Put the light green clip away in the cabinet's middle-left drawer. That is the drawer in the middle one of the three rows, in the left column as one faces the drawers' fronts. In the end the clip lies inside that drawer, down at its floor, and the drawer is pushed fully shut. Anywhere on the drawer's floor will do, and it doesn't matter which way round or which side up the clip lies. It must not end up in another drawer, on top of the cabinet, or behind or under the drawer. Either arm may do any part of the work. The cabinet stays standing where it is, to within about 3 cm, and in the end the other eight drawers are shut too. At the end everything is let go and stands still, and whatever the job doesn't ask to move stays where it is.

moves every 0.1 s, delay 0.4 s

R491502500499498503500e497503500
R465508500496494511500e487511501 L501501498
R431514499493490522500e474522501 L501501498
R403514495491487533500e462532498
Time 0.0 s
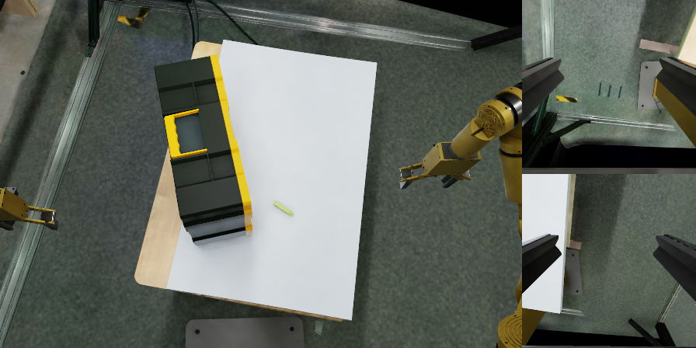C569 R600778347500600501600500505091e635727311 L368777317502600499600498502091e331730290

R384509491491487541500e453539493
R373500490491489548500e446543487
R375489491491494551500e441542481
R386482495491501551500e440538475
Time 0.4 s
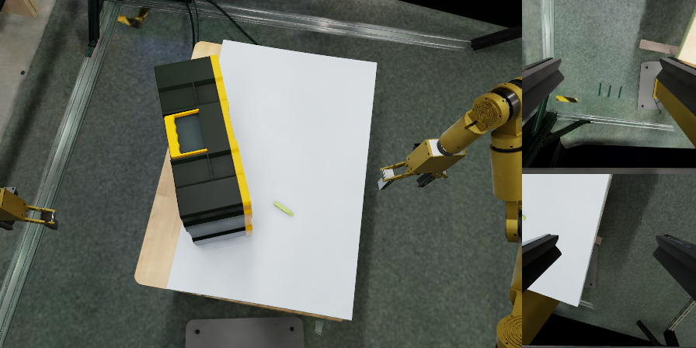C569 R575782347472596491594529517091e627734310 L368777317502600499600498502091e331730290

R403479501491507547500e443533471
R425483505491511540500e449525471
R443488508491513534500e456519472
R463494505492511524500e468512478
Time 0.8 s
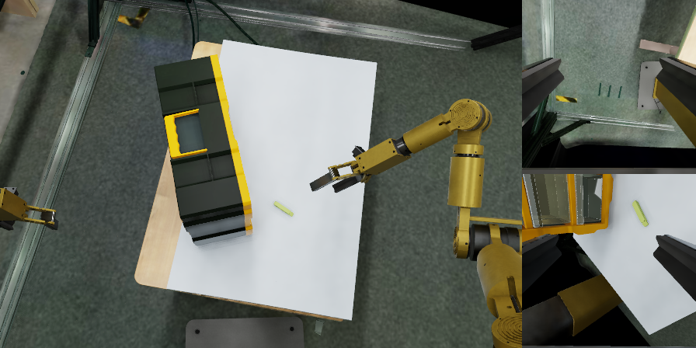C569 R525779344418553477549585519091e606749302 L368777317502600499600498502091e331730290

R479497503495507513500e481506487
R492498501497503505500e492502495
R498498499
R500498500
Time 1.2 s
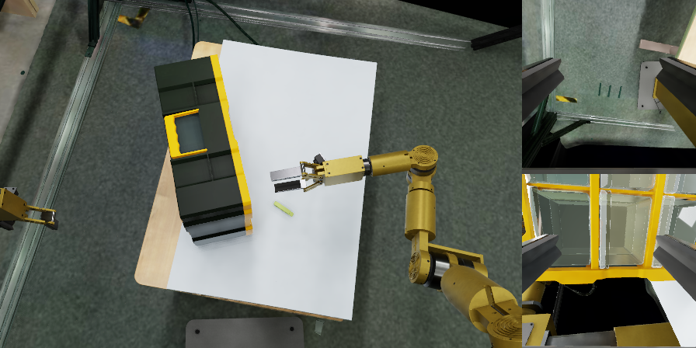C569 R500774346401506489505600503091e590758292 L368777317502600499600498502091e331730290

R500498500
R500498500
R500498500
hold
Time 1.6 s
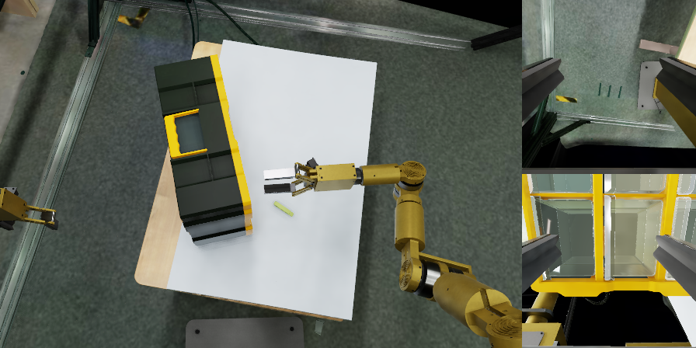C569 R498774347400501492501600500091e586760289 L368777317502600499600498502091e331730290

R497499499500500501471
R494501498500500501471
R493501497500500500479
R496501498
R496501498500500500474
R495501498500500500474
R495501498500500500482
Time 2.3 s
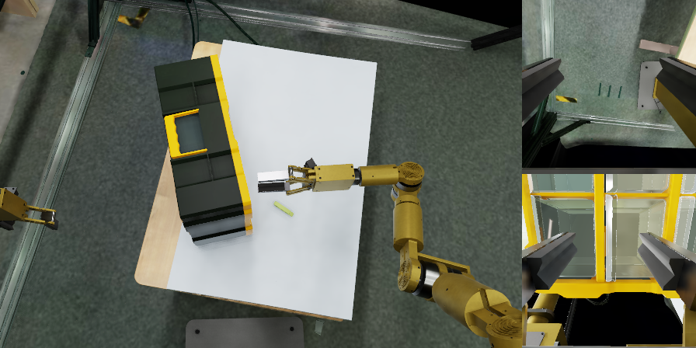C569 R497774346400500492500600500060e585760289 L368777317502600499600498502091e331730290

R496501498
R498501499
R497501499500500500487
R497501499500500500487
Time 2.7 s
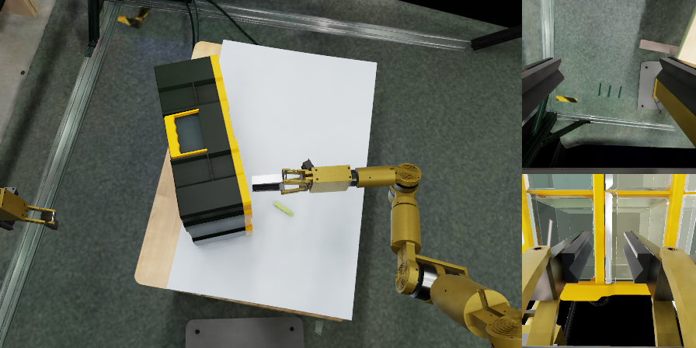C569 R495774346400500493500600500032e584760288 L368777317502600499600498502091e331730290

R497500498500500500491
R497500498
R497501499
R498501499
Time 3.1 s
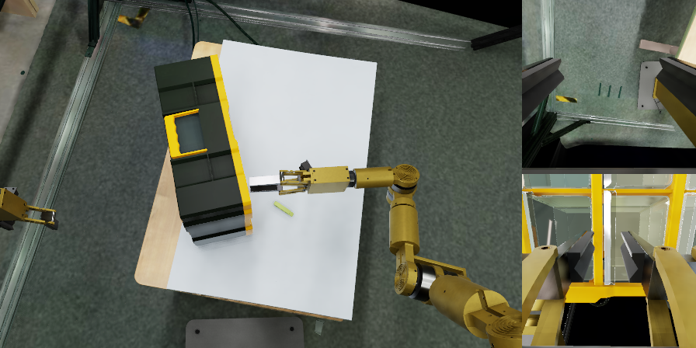C569 R494774345400500493500600500020e583761287 L368777317502600499600498502091e331730290

R498500500
R497499500
R497500499
R497500499
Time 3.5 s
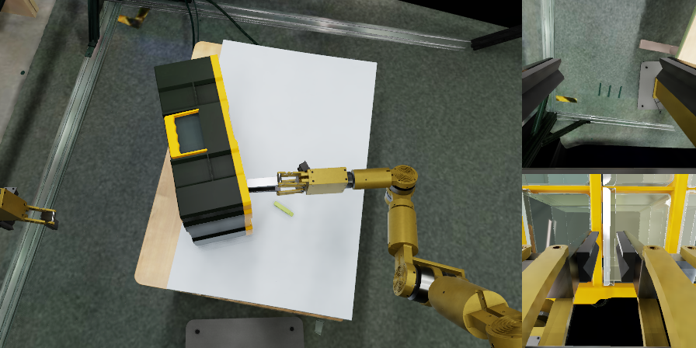C569 R493775345400501493501600500019e583761286 L368777317502600499600498502091e331730290

R498500499
R498500500
R497500500
R497500499
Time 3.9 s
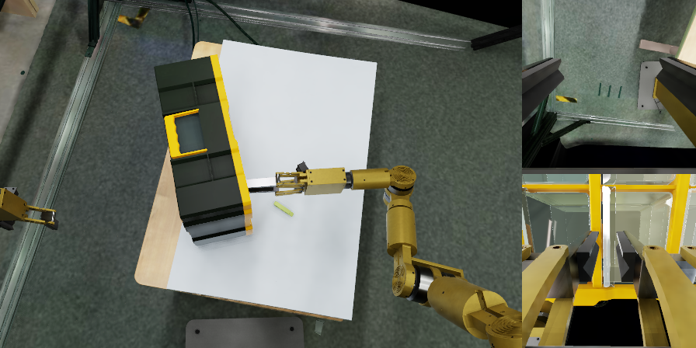C569 R492775345400500493500600500019e582761286 L368777317502600499600498502091e331730290

R498500499
R499500500500500501481
R499500500500500501481
R500499500500500500489
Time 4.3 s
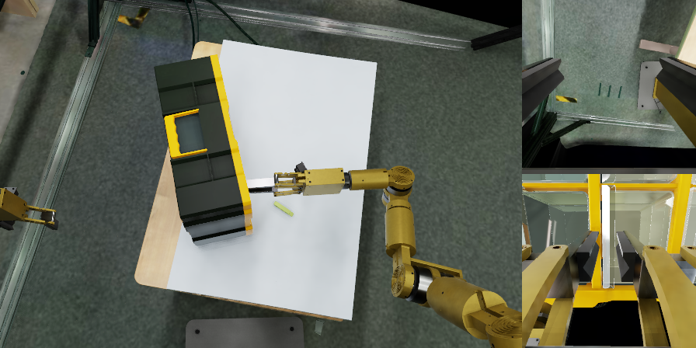C569 R491775344400500493500600500019e582761286 L368777317502600499600498502091e331730290

R500500500500500500489
R499500500500500500489
hold
hold
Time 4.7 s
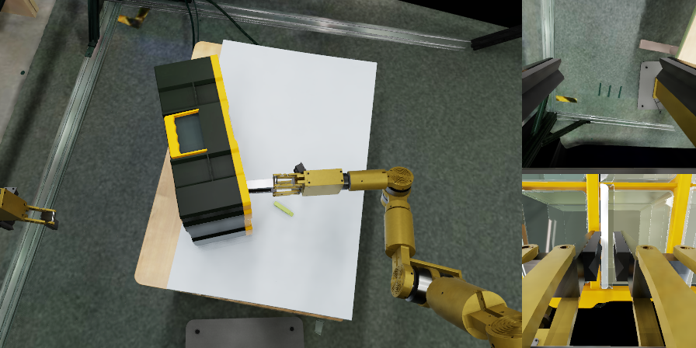C569 R491775344400500493500600500012e582761286 L368777317502600499600498502091e331730290

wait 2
R503500501
R506500501
R510500502
R513500502
R515500503
R515501503
R515501503
R514500502
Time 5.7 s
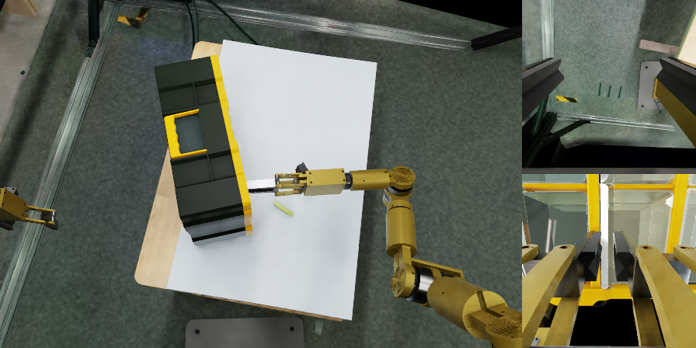C569 R493775345400501493500600500012e583761286 L368777317502600499600498502091e331730290

R515500503
R515500503
R515500503
R514500503
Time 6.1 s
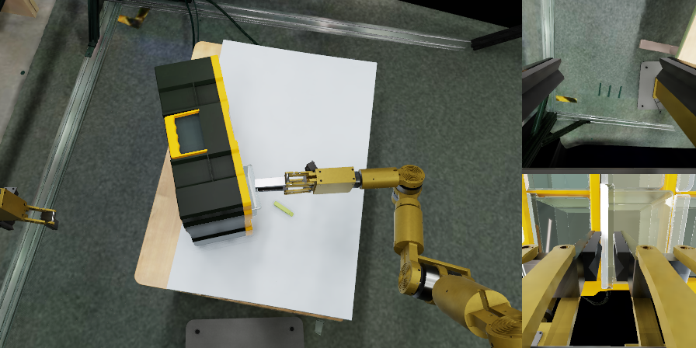C569 R500775346400500493500600500012e587761288 L368777317502600499600498502091e331730290

R515500503
R515500503
R515500503
R514500502
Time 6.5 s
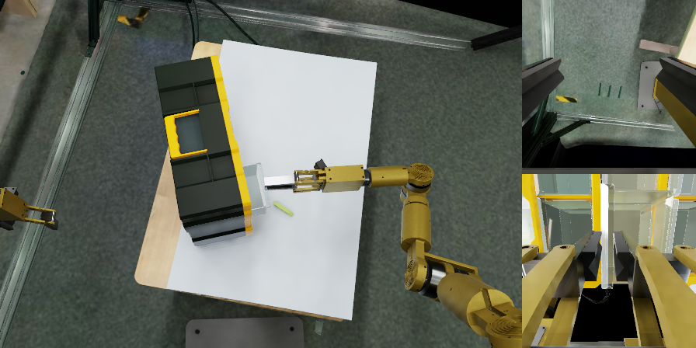C569 R506775347400501493500600500012e591760290 L368777317502600499600498502091e331730290

R514500502
R514500503
R509500502500500500519
R503500501500500500519
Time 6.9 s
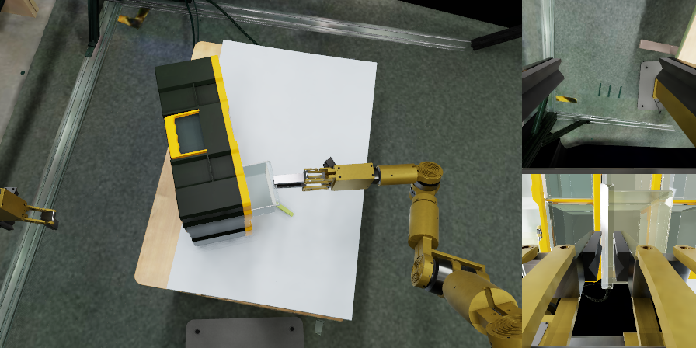C569 R511775348400501493501600500012e594760291 L368777317502600499600498502091e331730290

R500499500500500500516
hold
hold
hold
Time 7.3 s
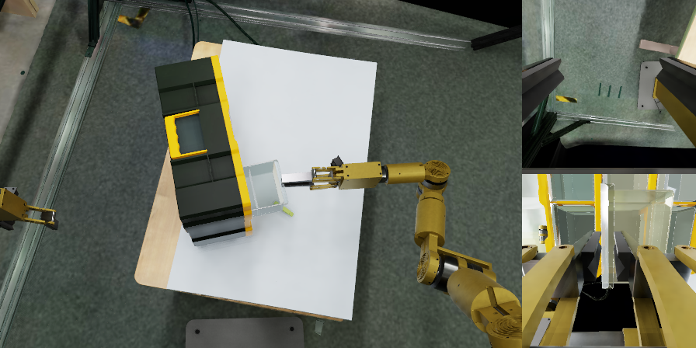C569 R514775349400500492500600500026e596759293 L368777317502600499600498502091e331730290

hold
R504497501500500500518
R508494502500500500518
R511494502502500493526
R511496502503500488516
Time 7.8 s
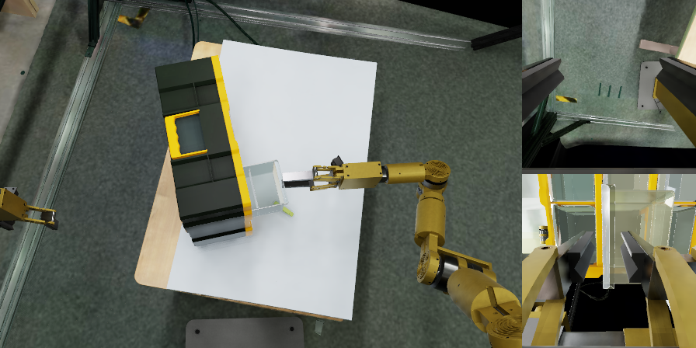C569 R514775349400500492500600500029e596759293 L368777317502600499600498502091e331730290

R509497502503500488510
R508497501502500489500
R508497501503500490500
R508497501503500490500
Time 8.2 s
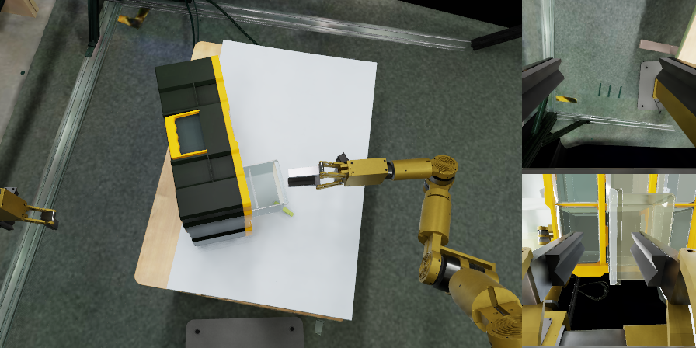C569 R518772350401508493508600502058e598759293 L368777317502600499600498502091e331730290

R507497501502500491500
R506497502502500493500
R506497502502500493500
R506498501502500493500
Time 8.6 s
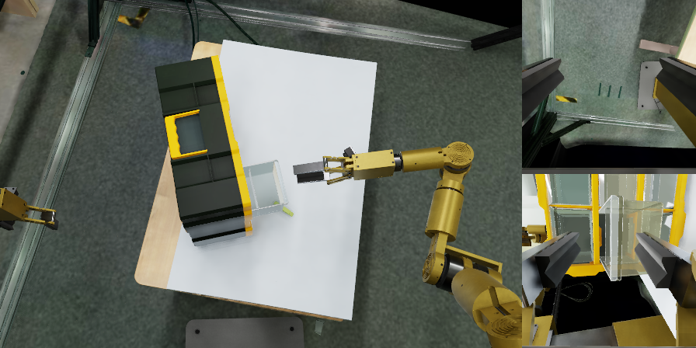C569 R522771351403525494525597505059e600759293 L368777317502600499600498502091e331730290

R505497501502500494500
R504498501501500495500
R504498501501500495500
R503498501501500496500
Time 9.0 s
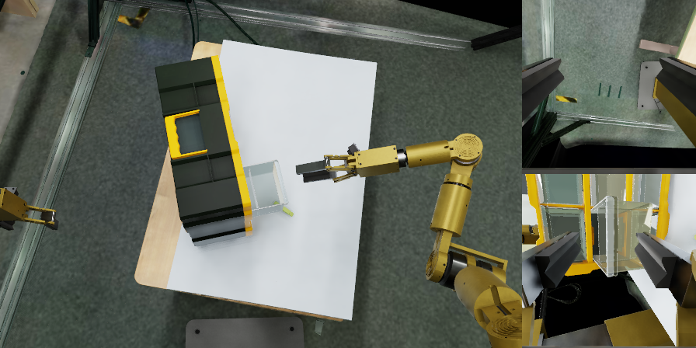C569 R524770351406535494535594507059e601758294 L368777317502600499600498502091e331730290

R503499501501500497500
R503499501501500497500
R503499501501500496500
R502499501501500496500
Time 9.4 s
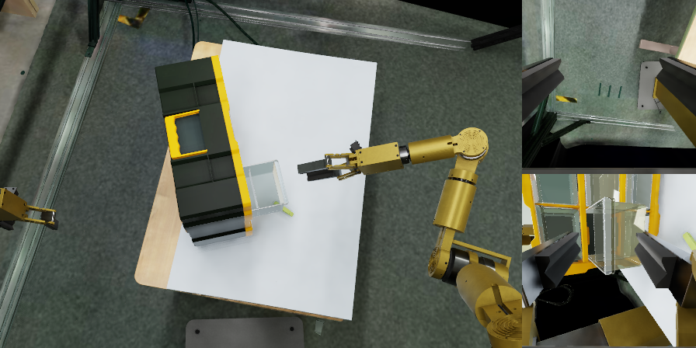C569 R525769352409540495540591509059e602757296 L368777317502600499600498502091e331730290

R502498501
R502498500500500498500
R502499501500500497500
R502499501501500497500
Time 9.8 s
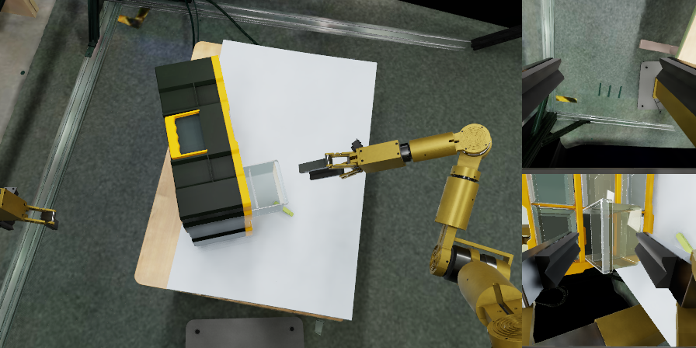C569 R526769352411545496545589510059e602756297 L368777317502600499600498502091e331730290

R502499500501500497500
R503499500501500497500
R503498501501500497500
R502499501501500497500
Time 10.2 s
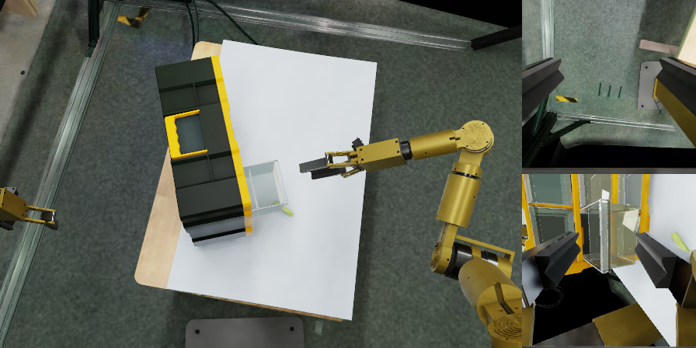C569 R527769352412548496548587510059e603755298 L368777317502600499600498502091e331730290

R502499501501500497500
hold
hold
hold
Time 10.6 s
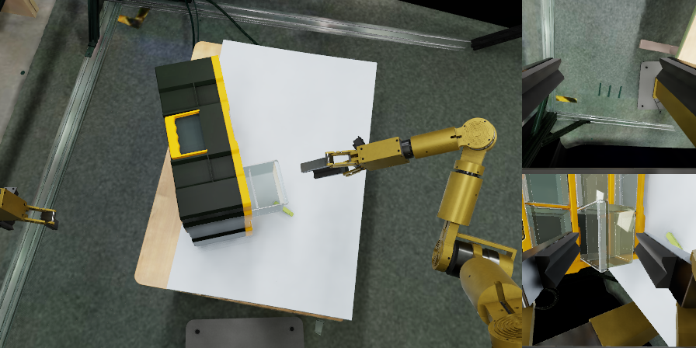C569 R528768352415552496551585511059e603754299 L368777317502600499600498502091e331730290

hold
R499510499501499497500e500501498
R497536496507497489500e500507491
R497564491514493479500e500515480
R498581484521488473500e500520471
R498580481527483471500e500522464
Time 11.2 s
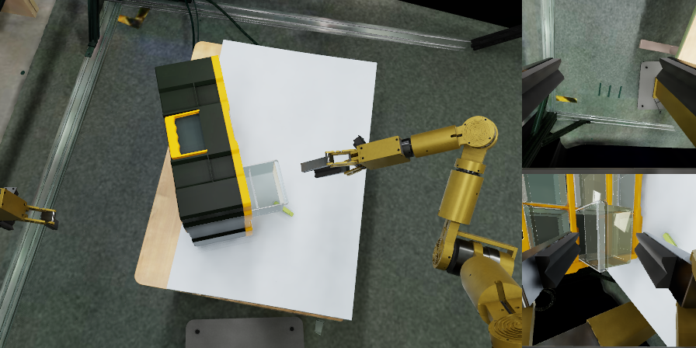C569 R528770352416555496554583512059e603755298 L368777317502600499600498502091e331730290

R495566478529479473500e502521462
R488545478531476478500e503519461
R483525478529477483500e503516463
R481510479522481489500e503511471
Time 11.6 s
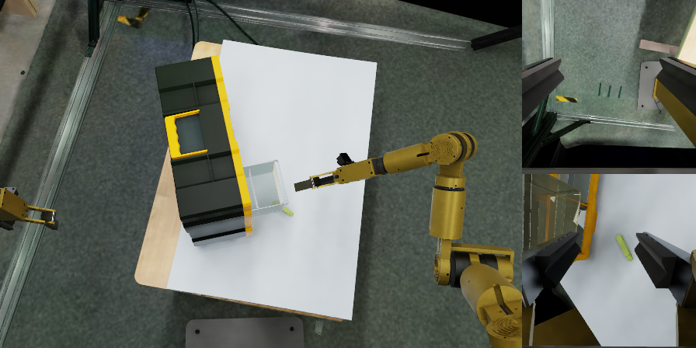C569 R529800349441581508574549545059e604760289 L368777317502600499600498502091e331730290

R485501485513488495500e502506482
R494500493505496498500e501503492
R498501497
hold
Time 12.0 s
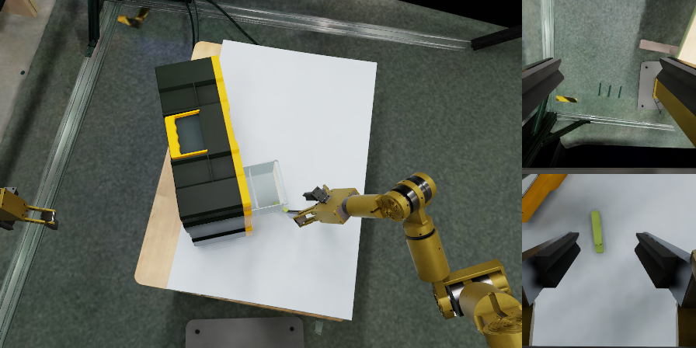C569 R523812341457586528560504580059e605767277 L368777317502600499600498502091e331730290

hold
hold
hold
R497503503
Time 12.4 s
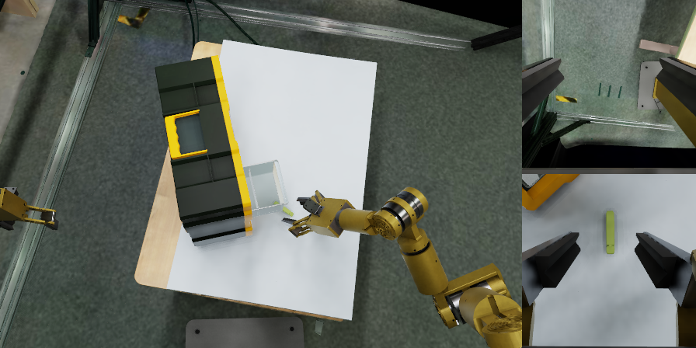C569 R522812340457585531557499582059e606768273 L368777317502600499600498502091e331730290

R495507505500499500500
R494509506500499501496
R494510506
R495511505500499500489e502498504
R494510504500499500491e502497506
R497507505500499499494
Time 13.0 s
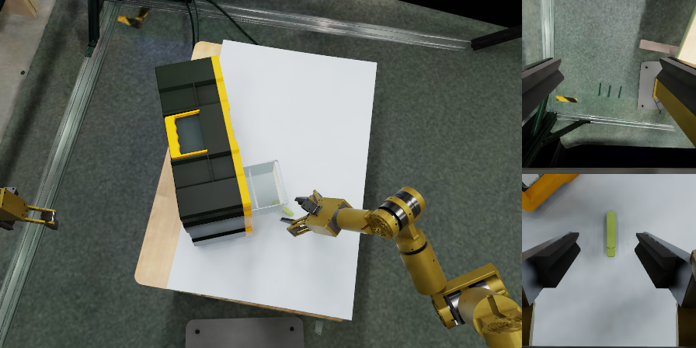C569 R520815342456584531557499582057e605768273 L368777317502600499600498502091e331730290

R499506502500500500491
R500506501500500500492
R501506499500500500486
R500504500500500500491
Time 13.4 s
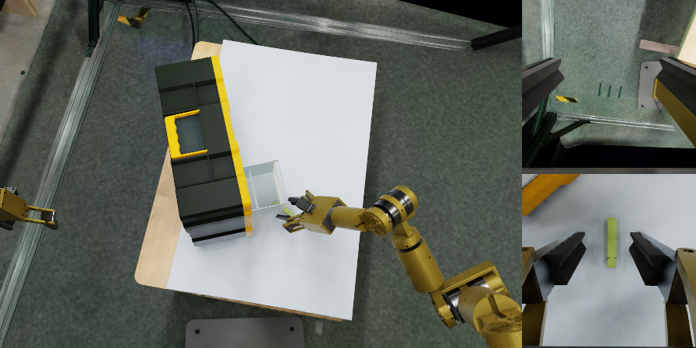C569 R517818343456585530556500583047e605768274 L368777317502600499600498502091e331730290

R500503499499500500465
R500501500500500500470e503498504
R501500501500500500483e504498503
R501500500500500499491
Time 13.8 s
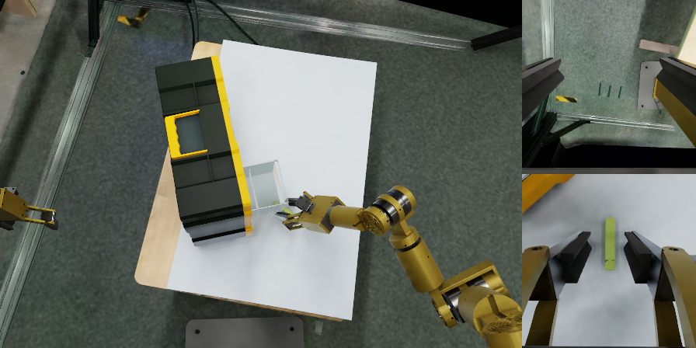C569 R517820343456584530556500583024e606767274 L368777317502600499600498502091e331730290

R500500500500500500491
R499500500500500500491
R502497500
R502491501
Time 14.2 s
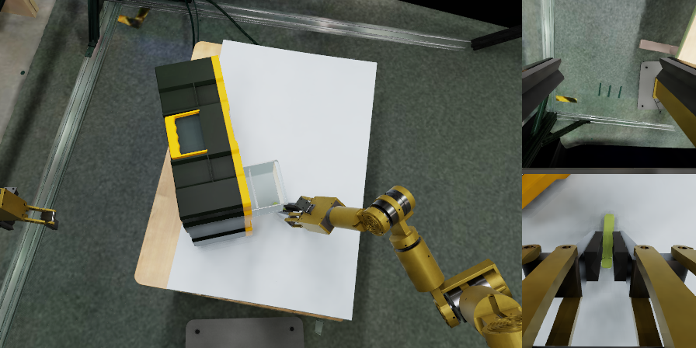C569 R517820343456584530556500583010e606767274 L368777317502600499600498502091e331730290

R505489501
R506487502
R507487503
R508488503e512494511
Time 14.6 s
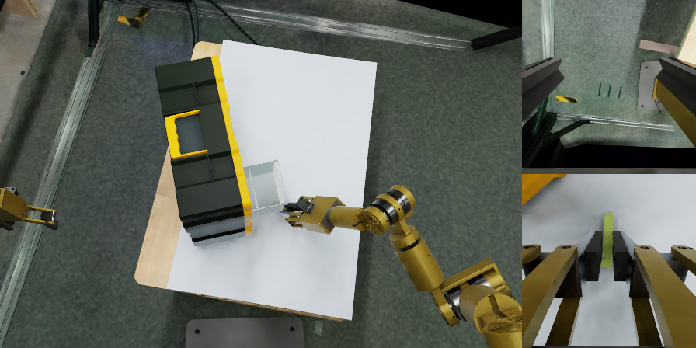C569 R518819343456585529556500583010e606767275 L368777317502600499600498502091e331730290

R506491502e512494509
R504497503
hold
hold
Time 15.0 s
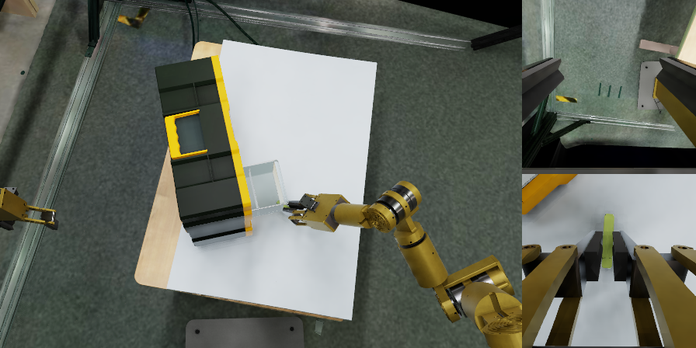C569 R520814343456585529556501583010e608766277 L368777317502600499600498502091e331730290

hold
R501496502e500498504
R502485507498503501491e497493515
R504469513495507501491e493485530
R506453519494510500491e489476543
R509440522494511500491e487468550
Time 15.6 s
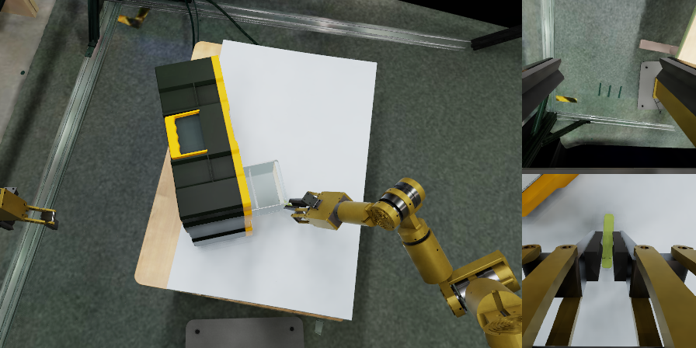C569 R521813344456585530556500583010e609763282 L368777317502600499600498502091e331730290

R513432520495512500491e488461551
R518427516495514499491e489454550
R522427512496514499491e490450546
R523431508498513498491e492451539
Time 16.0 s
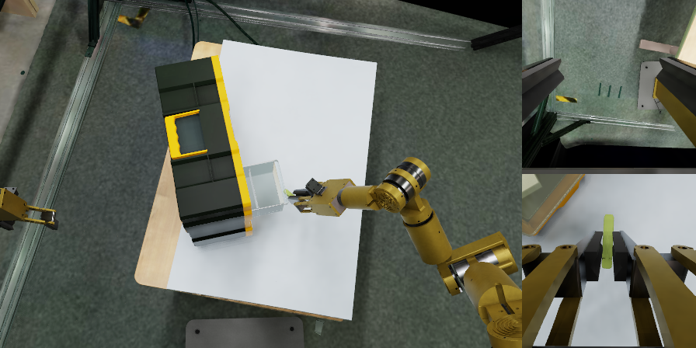C569 R525793349461588526569509572010e605753297 L368777317502600499600498502091e331730290

R523441504499511498491e493455531
R518454502500508499491e496464521
R512471501500505499491e498477513
R504488502e498490505
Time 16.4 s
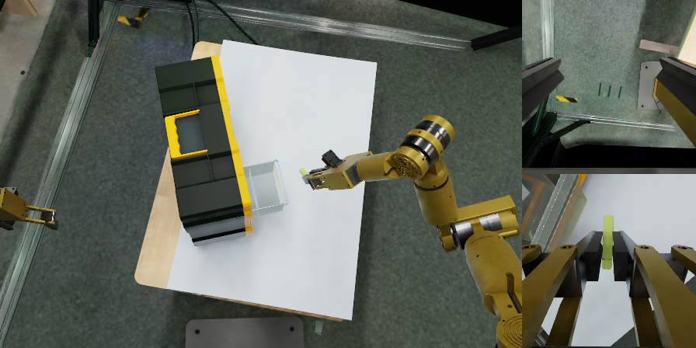C569 R534769352468591526581512557010e601738312 L368777317502600499600498502091e331730290

R500497501
hold
hold
hold
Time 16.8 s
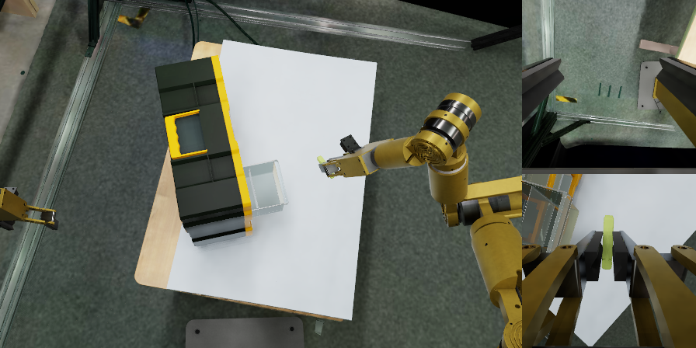C569 R539756353472592528586511551010e599727319 L368777317502600499600498502091e331730290

R495502499499502500491e495500500
R479507498497505500491e482500499
R460513495496508499491e466498498
R448516492497510498491e454496496
R442516490500511496491e447494493
R443513490504511495491e446491490
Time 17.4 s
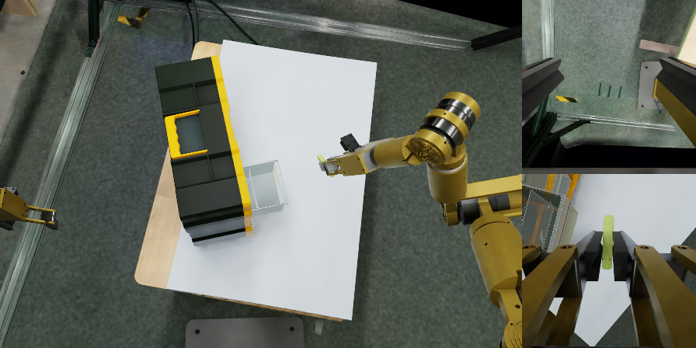C569 R534759352475593527589512544010e592726318 L368777317502600499600498502091e331730290

R449508492507509495491e451489488
R461504494507506496491e462490489
R475500495505503498491e476493492
R488499497e490497497
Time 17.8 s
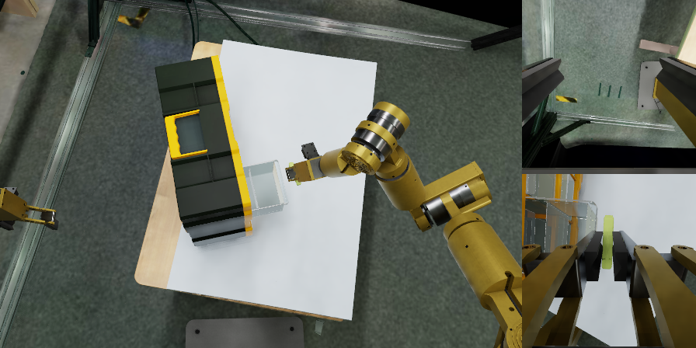C569 R513766349486593533596506526010e576724315 L368777317502600499600498502091e331730290

R497499499
hold
hold
hold
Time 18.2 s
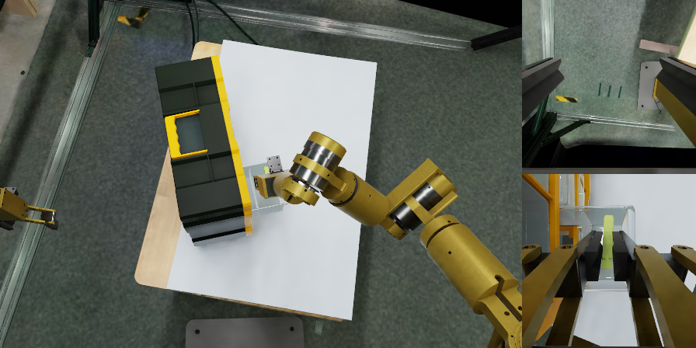C569 R504766348489591539598502522010e566722312 L368777317502600499600498502091e331730290

R499506500
R499511500
R500514500
R501515500
R501515500
R500515500
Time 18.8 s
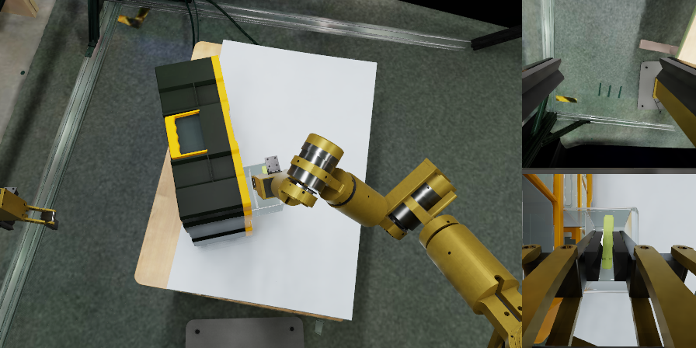C569 R503768348489591540598502522010e566723312 L368777317502600499600498502091e331730290

R500515499
R500515499
R501514499
R500515499
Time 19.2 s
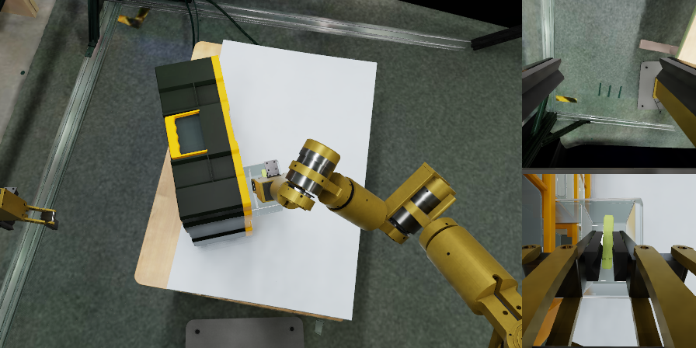C569 R503773348489591540598502522010e568727311 L368777317502600499600498502091e331730290

R500515500
R500515499
R501515499
R501513499
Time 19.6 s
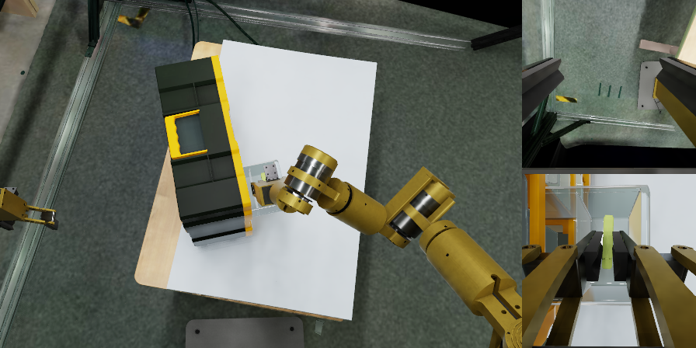C569 R503780348489591540598503522010e570730309 L368777317502600499600498502091e331730290

R501510500
R500508500
R500504500500500500514
R500501500500500500512
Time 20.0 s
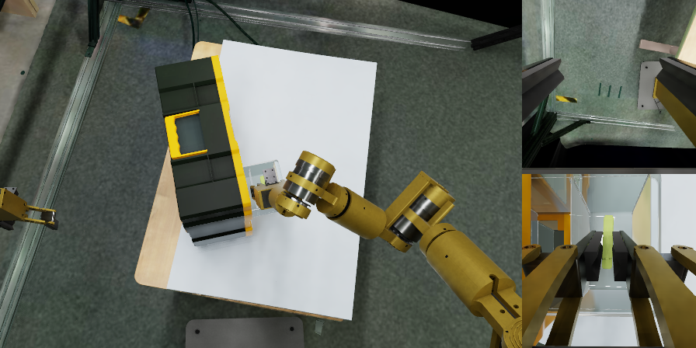C569 R503785348489591540597503522010e571733308 L368777317502600499600498502091e331730290

R500501500500500500510
hold
hold
hold
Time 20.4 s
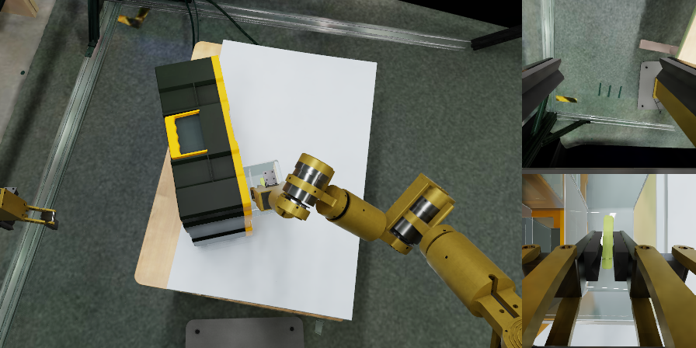C569 R503787348489591540597503522019e571734307 L368777317502600499600498502091e331730290

hold
R500494500
R501488500
R500485500
R499485500
R500485501
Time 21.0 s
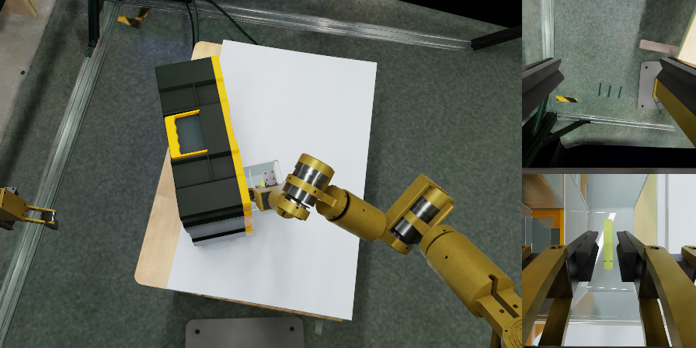C569 R503787348489591540598502522020e571734308 L368777317502600499600498502091e331730290

R500484501
R500485501
R499485500
R500485500
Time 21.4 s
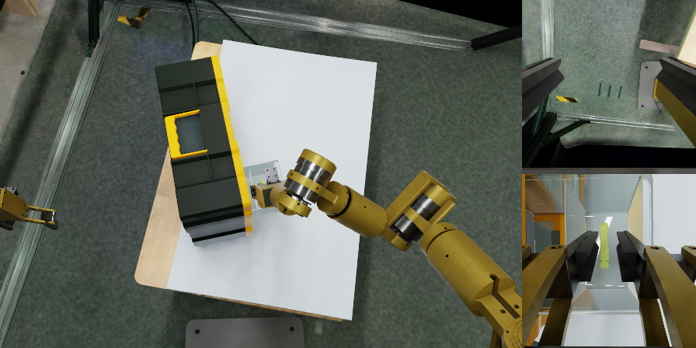C569 R504781348490591539598502521020e570731309 L368777317502600499600498502091e331730290

R500485501
R500485501
R500485500
R500487500
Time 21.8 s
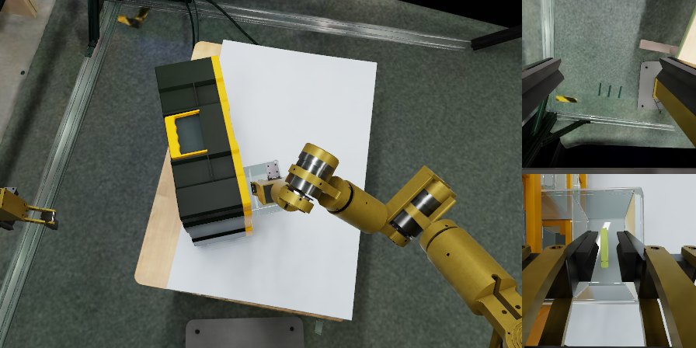C569 R505775348490591539598502521020e569728310 L368777317502600499600498502091e331730290

R499493501
R499497500
hold
hold
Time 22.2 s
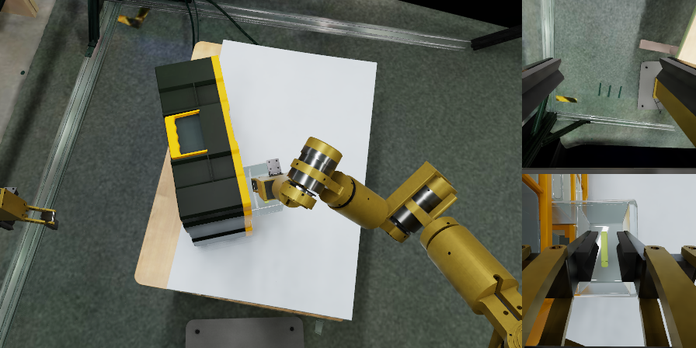C569 R505770348490591540598502521020e568725312 L368777317502600499600498502091e331730290

hold
R504497500498500501500
R509493501496500502500
R513494503495500502500
R514496504495500502500
R514497503495500502500
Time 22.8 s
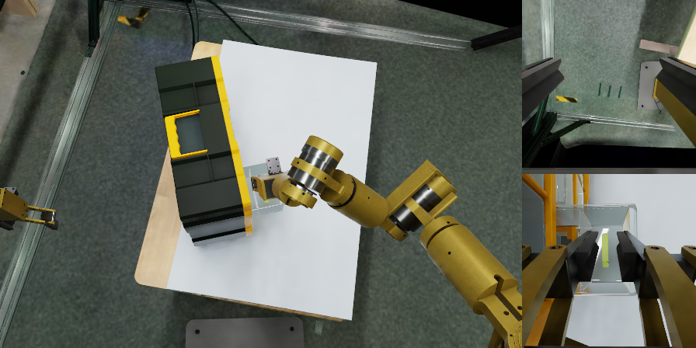C569 R504769347488592538598503522020e568723312 L368777317502600499600498502091e331730290

R515499503494500502500
R515500503494500502500
R515500504495500502500
R515501504494500502500e519495508
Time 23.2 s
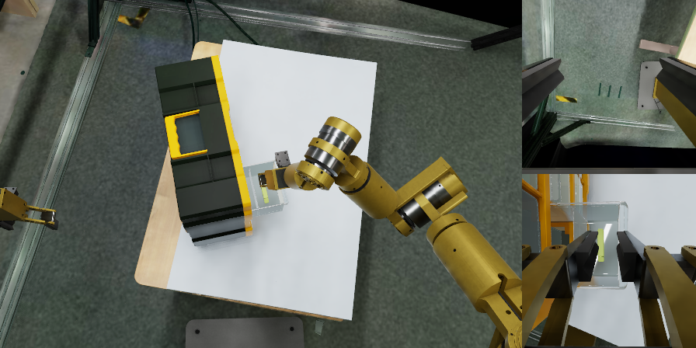C569 R509767348486594531597508522020e572723315 L368777317502600499600498502091e331730290

R516502503493500502500e519494508
R516501505494500501500
R514503504493500502500
R513506502492500503500
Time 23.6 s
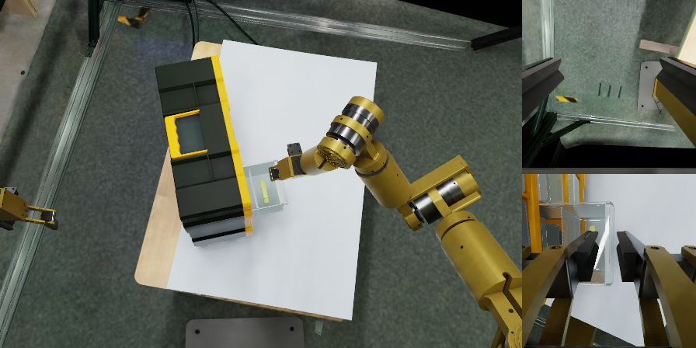C569 R515767349483596522597512523020e578722317 L368777317502600499600498502091e331730290

R513507503492500502500
R509510502493499502500
R505513501494499502500
R503514500494499501500
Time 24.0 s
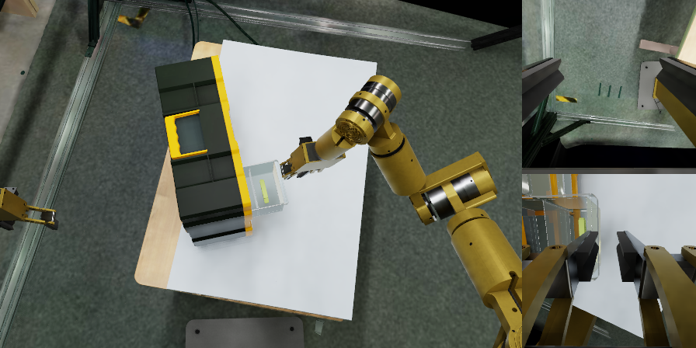C569 R521768351480597510596518522020e584721319 L368777317502600499600498502091e331730290

R498512499494499502500
R493511498494500504500
R492511498495500504500
R490507497497500503500
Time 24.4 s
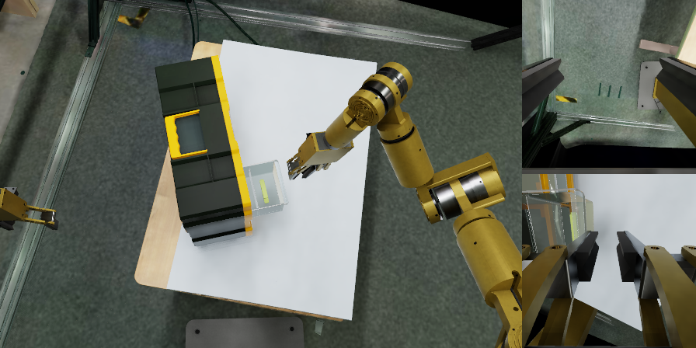C569 R523773351477597501595522522020e586722320 L368777317502600499600498502091e331730290

R487503497499500503500
R486501497499499503500
R486501497499500504500
R485501497499500505500
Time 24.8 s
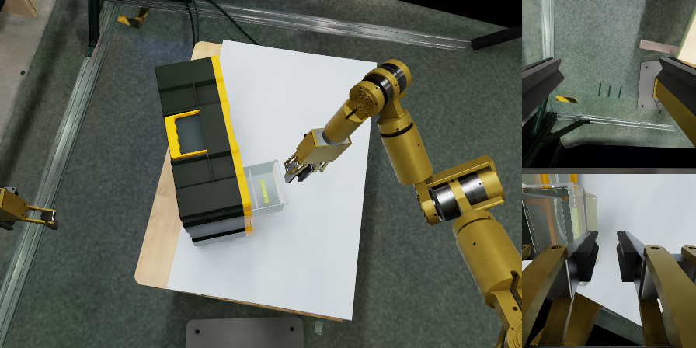C569 R520776351473596495594528520020e586724319 L368777317502600499600498502091e331730290

R486502496499500505500
R486501497499500506500
R486501497499500506500
R486502497499500505500
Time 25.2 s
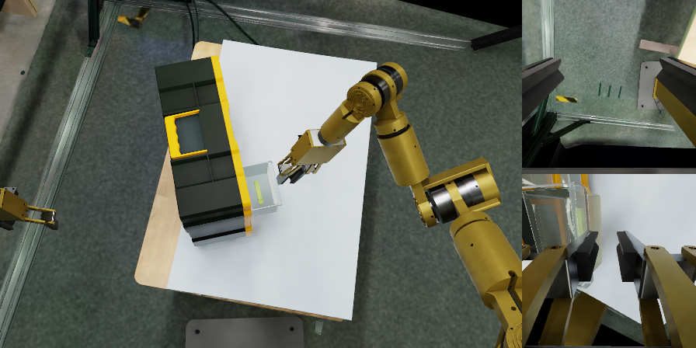C569 R514777349467594493592534520020e585726318 L368777317502600499600498502091e331730290

R492502498
R493501498499500503500
R490500498499500504500
R489501498499500504500
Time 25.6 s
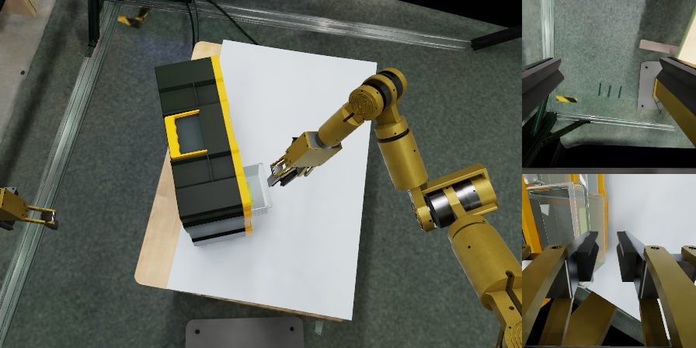C569 R508777348460591492589540519020e585728317 L368777317502600499600498502091e331730290

R491501498499500504500
R495501498
R495501499500500502500
R493500499500500503500
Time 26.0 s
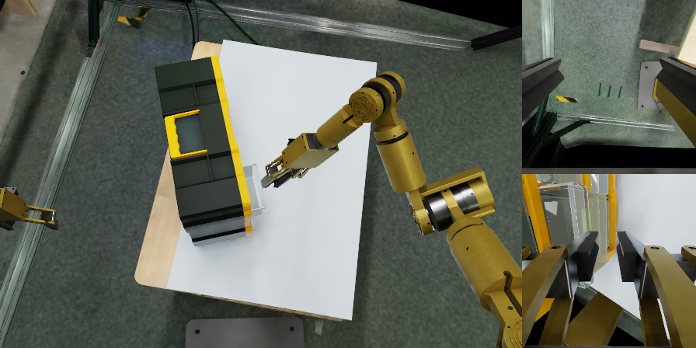C569 R504777347455589491587546519020e585730315 L368777317502600499600498502091e331730290

R493501498
R494501498500500502500
R494500499500500503500
R495501499
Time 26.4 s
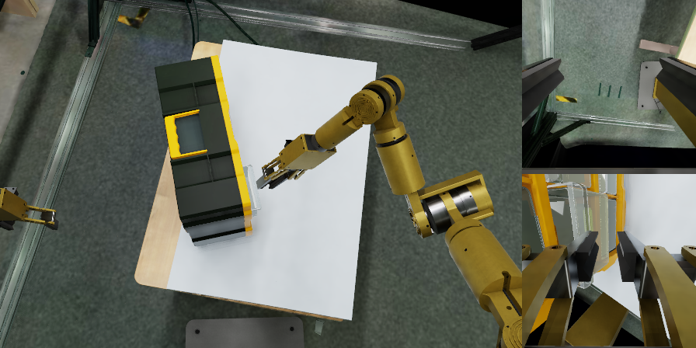C569 R502778347452587490585549518020e585732314 L368777317502600499600498502091e331730290

R496501499499500501500
R497500499
R497500499500500501500
R496500500500500502500
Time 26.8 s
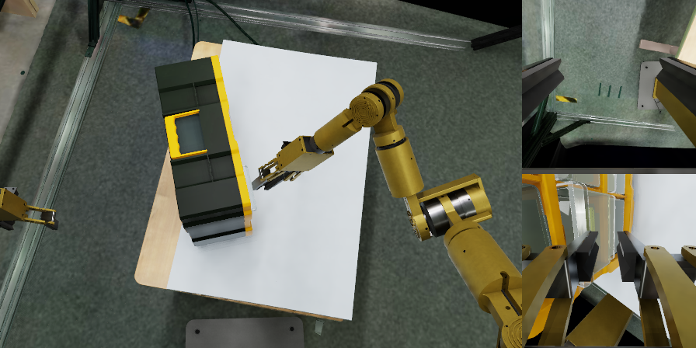C569 R500778346449586490584551518020e585733314 L368777317502600499600498502091e331730290

R497501499
R497501499500500501500
R497500499
R497500499500499501500
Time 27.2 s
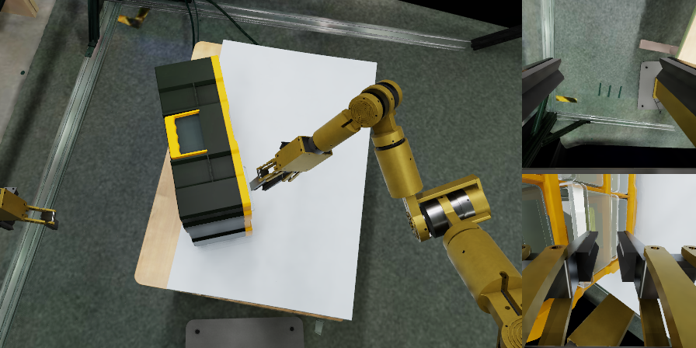C569 R498778346448585489583553518020e584734313 L368777317502600499600498502091e331730290

R497500500
R497500500499500501500
R498500499
R497500499500500502500
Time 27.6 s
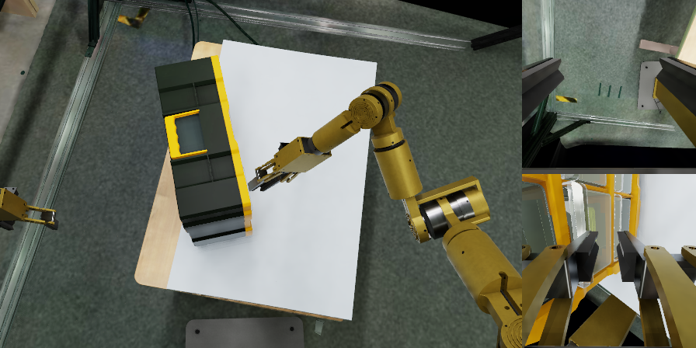C569 R497778345447584489582554518020e584734313 L368777317502600499600498502091e331730290

R497500500
R498501500
R498500500
R498500500500500501500
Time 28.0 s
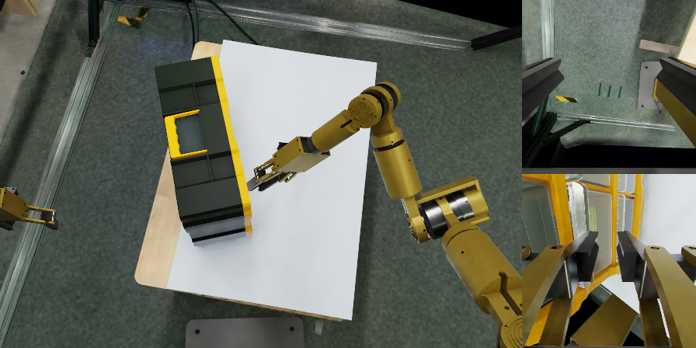C569 R496778345446583488581556518020e584734313 L368777317502600499600498502091e331730290

R498500500
hold
hold
hold
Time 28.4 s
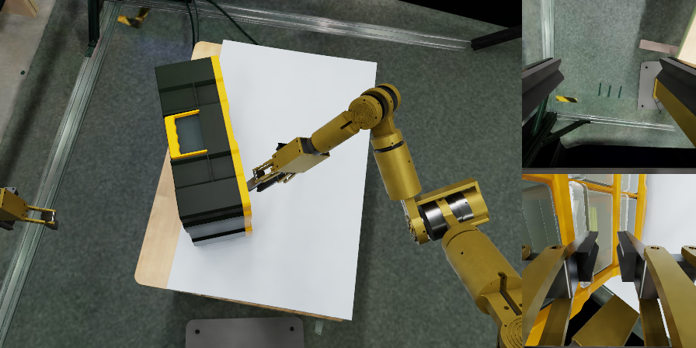C569 R496778345445583488581556518020e584735312 L368777317502600499600498502091e331730290

R503498500
R507497501
R510494503500500498508
R512492502501500496508
R507492502501500497506
R508493503501500497517
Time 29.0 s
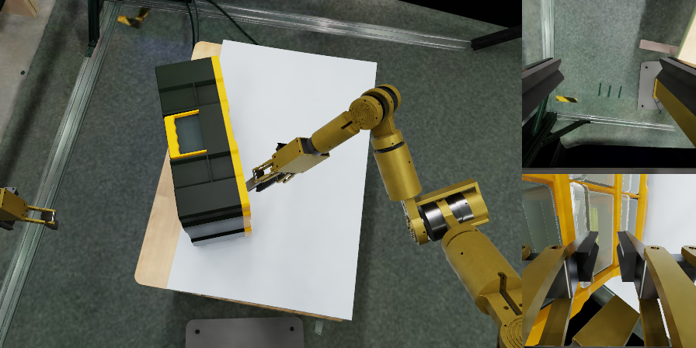C569 R496777345444582488580557518020e584735312 L368777317502600499600498502091e331730290

R510491503501500496516
R508493502501500497511
R508492502501500497520
R511491502501500495519
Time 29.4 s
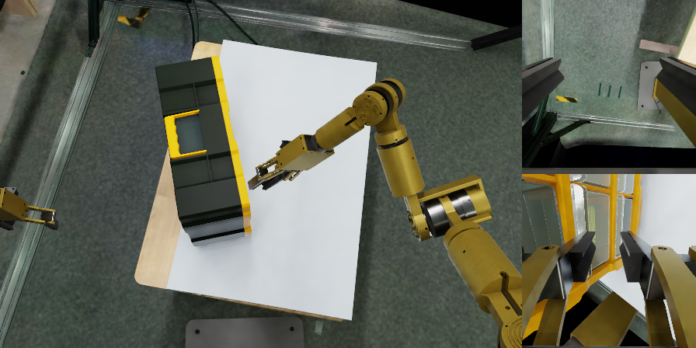C569 R500774346448585489583553519036e585732314 L368777317502600499600498502091e331730290

R508492503501500496513
R508491503501500497520
R510490502501500496518
R507492502501500497513
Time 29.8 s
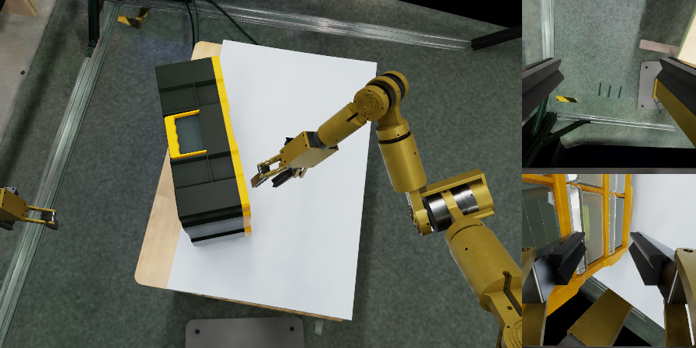C569 R503772346453588490585548519057e584729316 L368777317502600499600498502091e331730290

R507491502501500497517
R509490502500500496515
R505492502500500498511
R501497501
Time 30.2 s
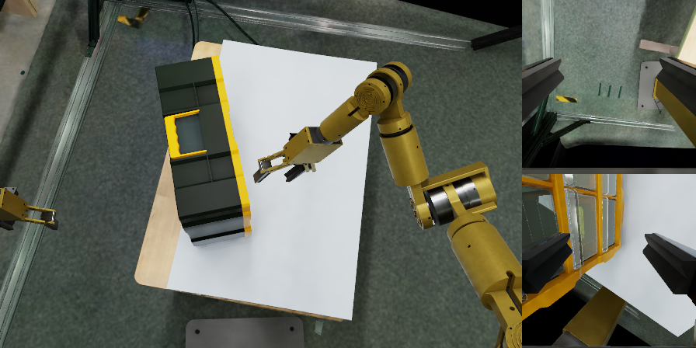C569 R506768347457590491587544520076e584724318 L368777317502600499600498502091e331730290

hold
hold
hold
hold
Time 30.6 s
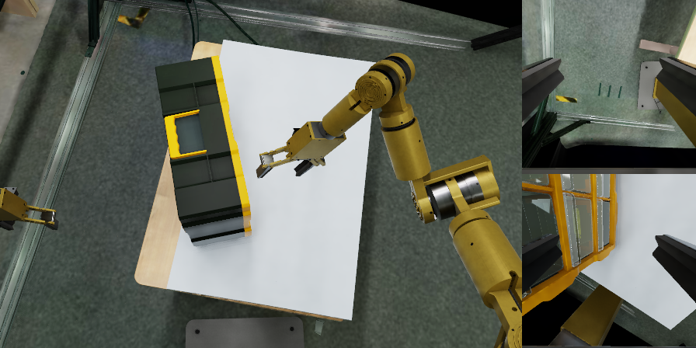C569 R509765348460591492589541520090e584721320 L368777317502600499600498502091e331730290

hold
hold
hold
hold
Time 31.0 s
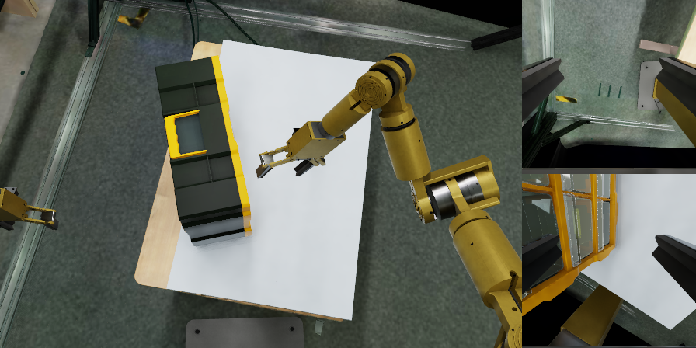C569 R509765348460591492589541520090e584721320 L368777317502600499600498502091e331730290

hold
hold
hold
hold
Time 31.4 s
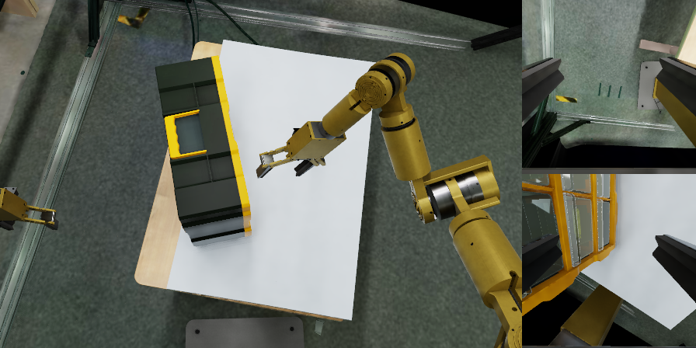C569 R509765348460591492589541520090e584721320 L368777317502600499600498502091e331730290

hold
hold
hold
hold
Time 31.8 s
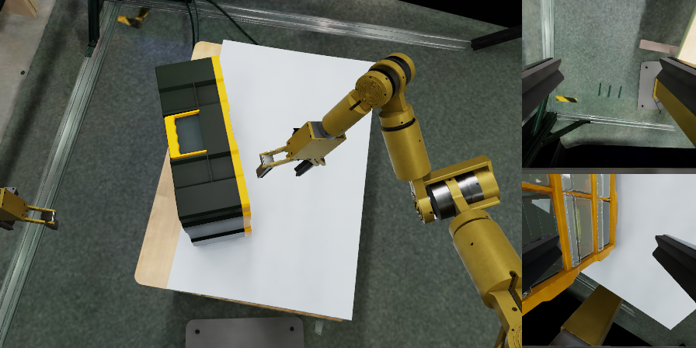C569 R509765348460591492589541520090e584721320 L368777317502600499600498502091e331730290

done
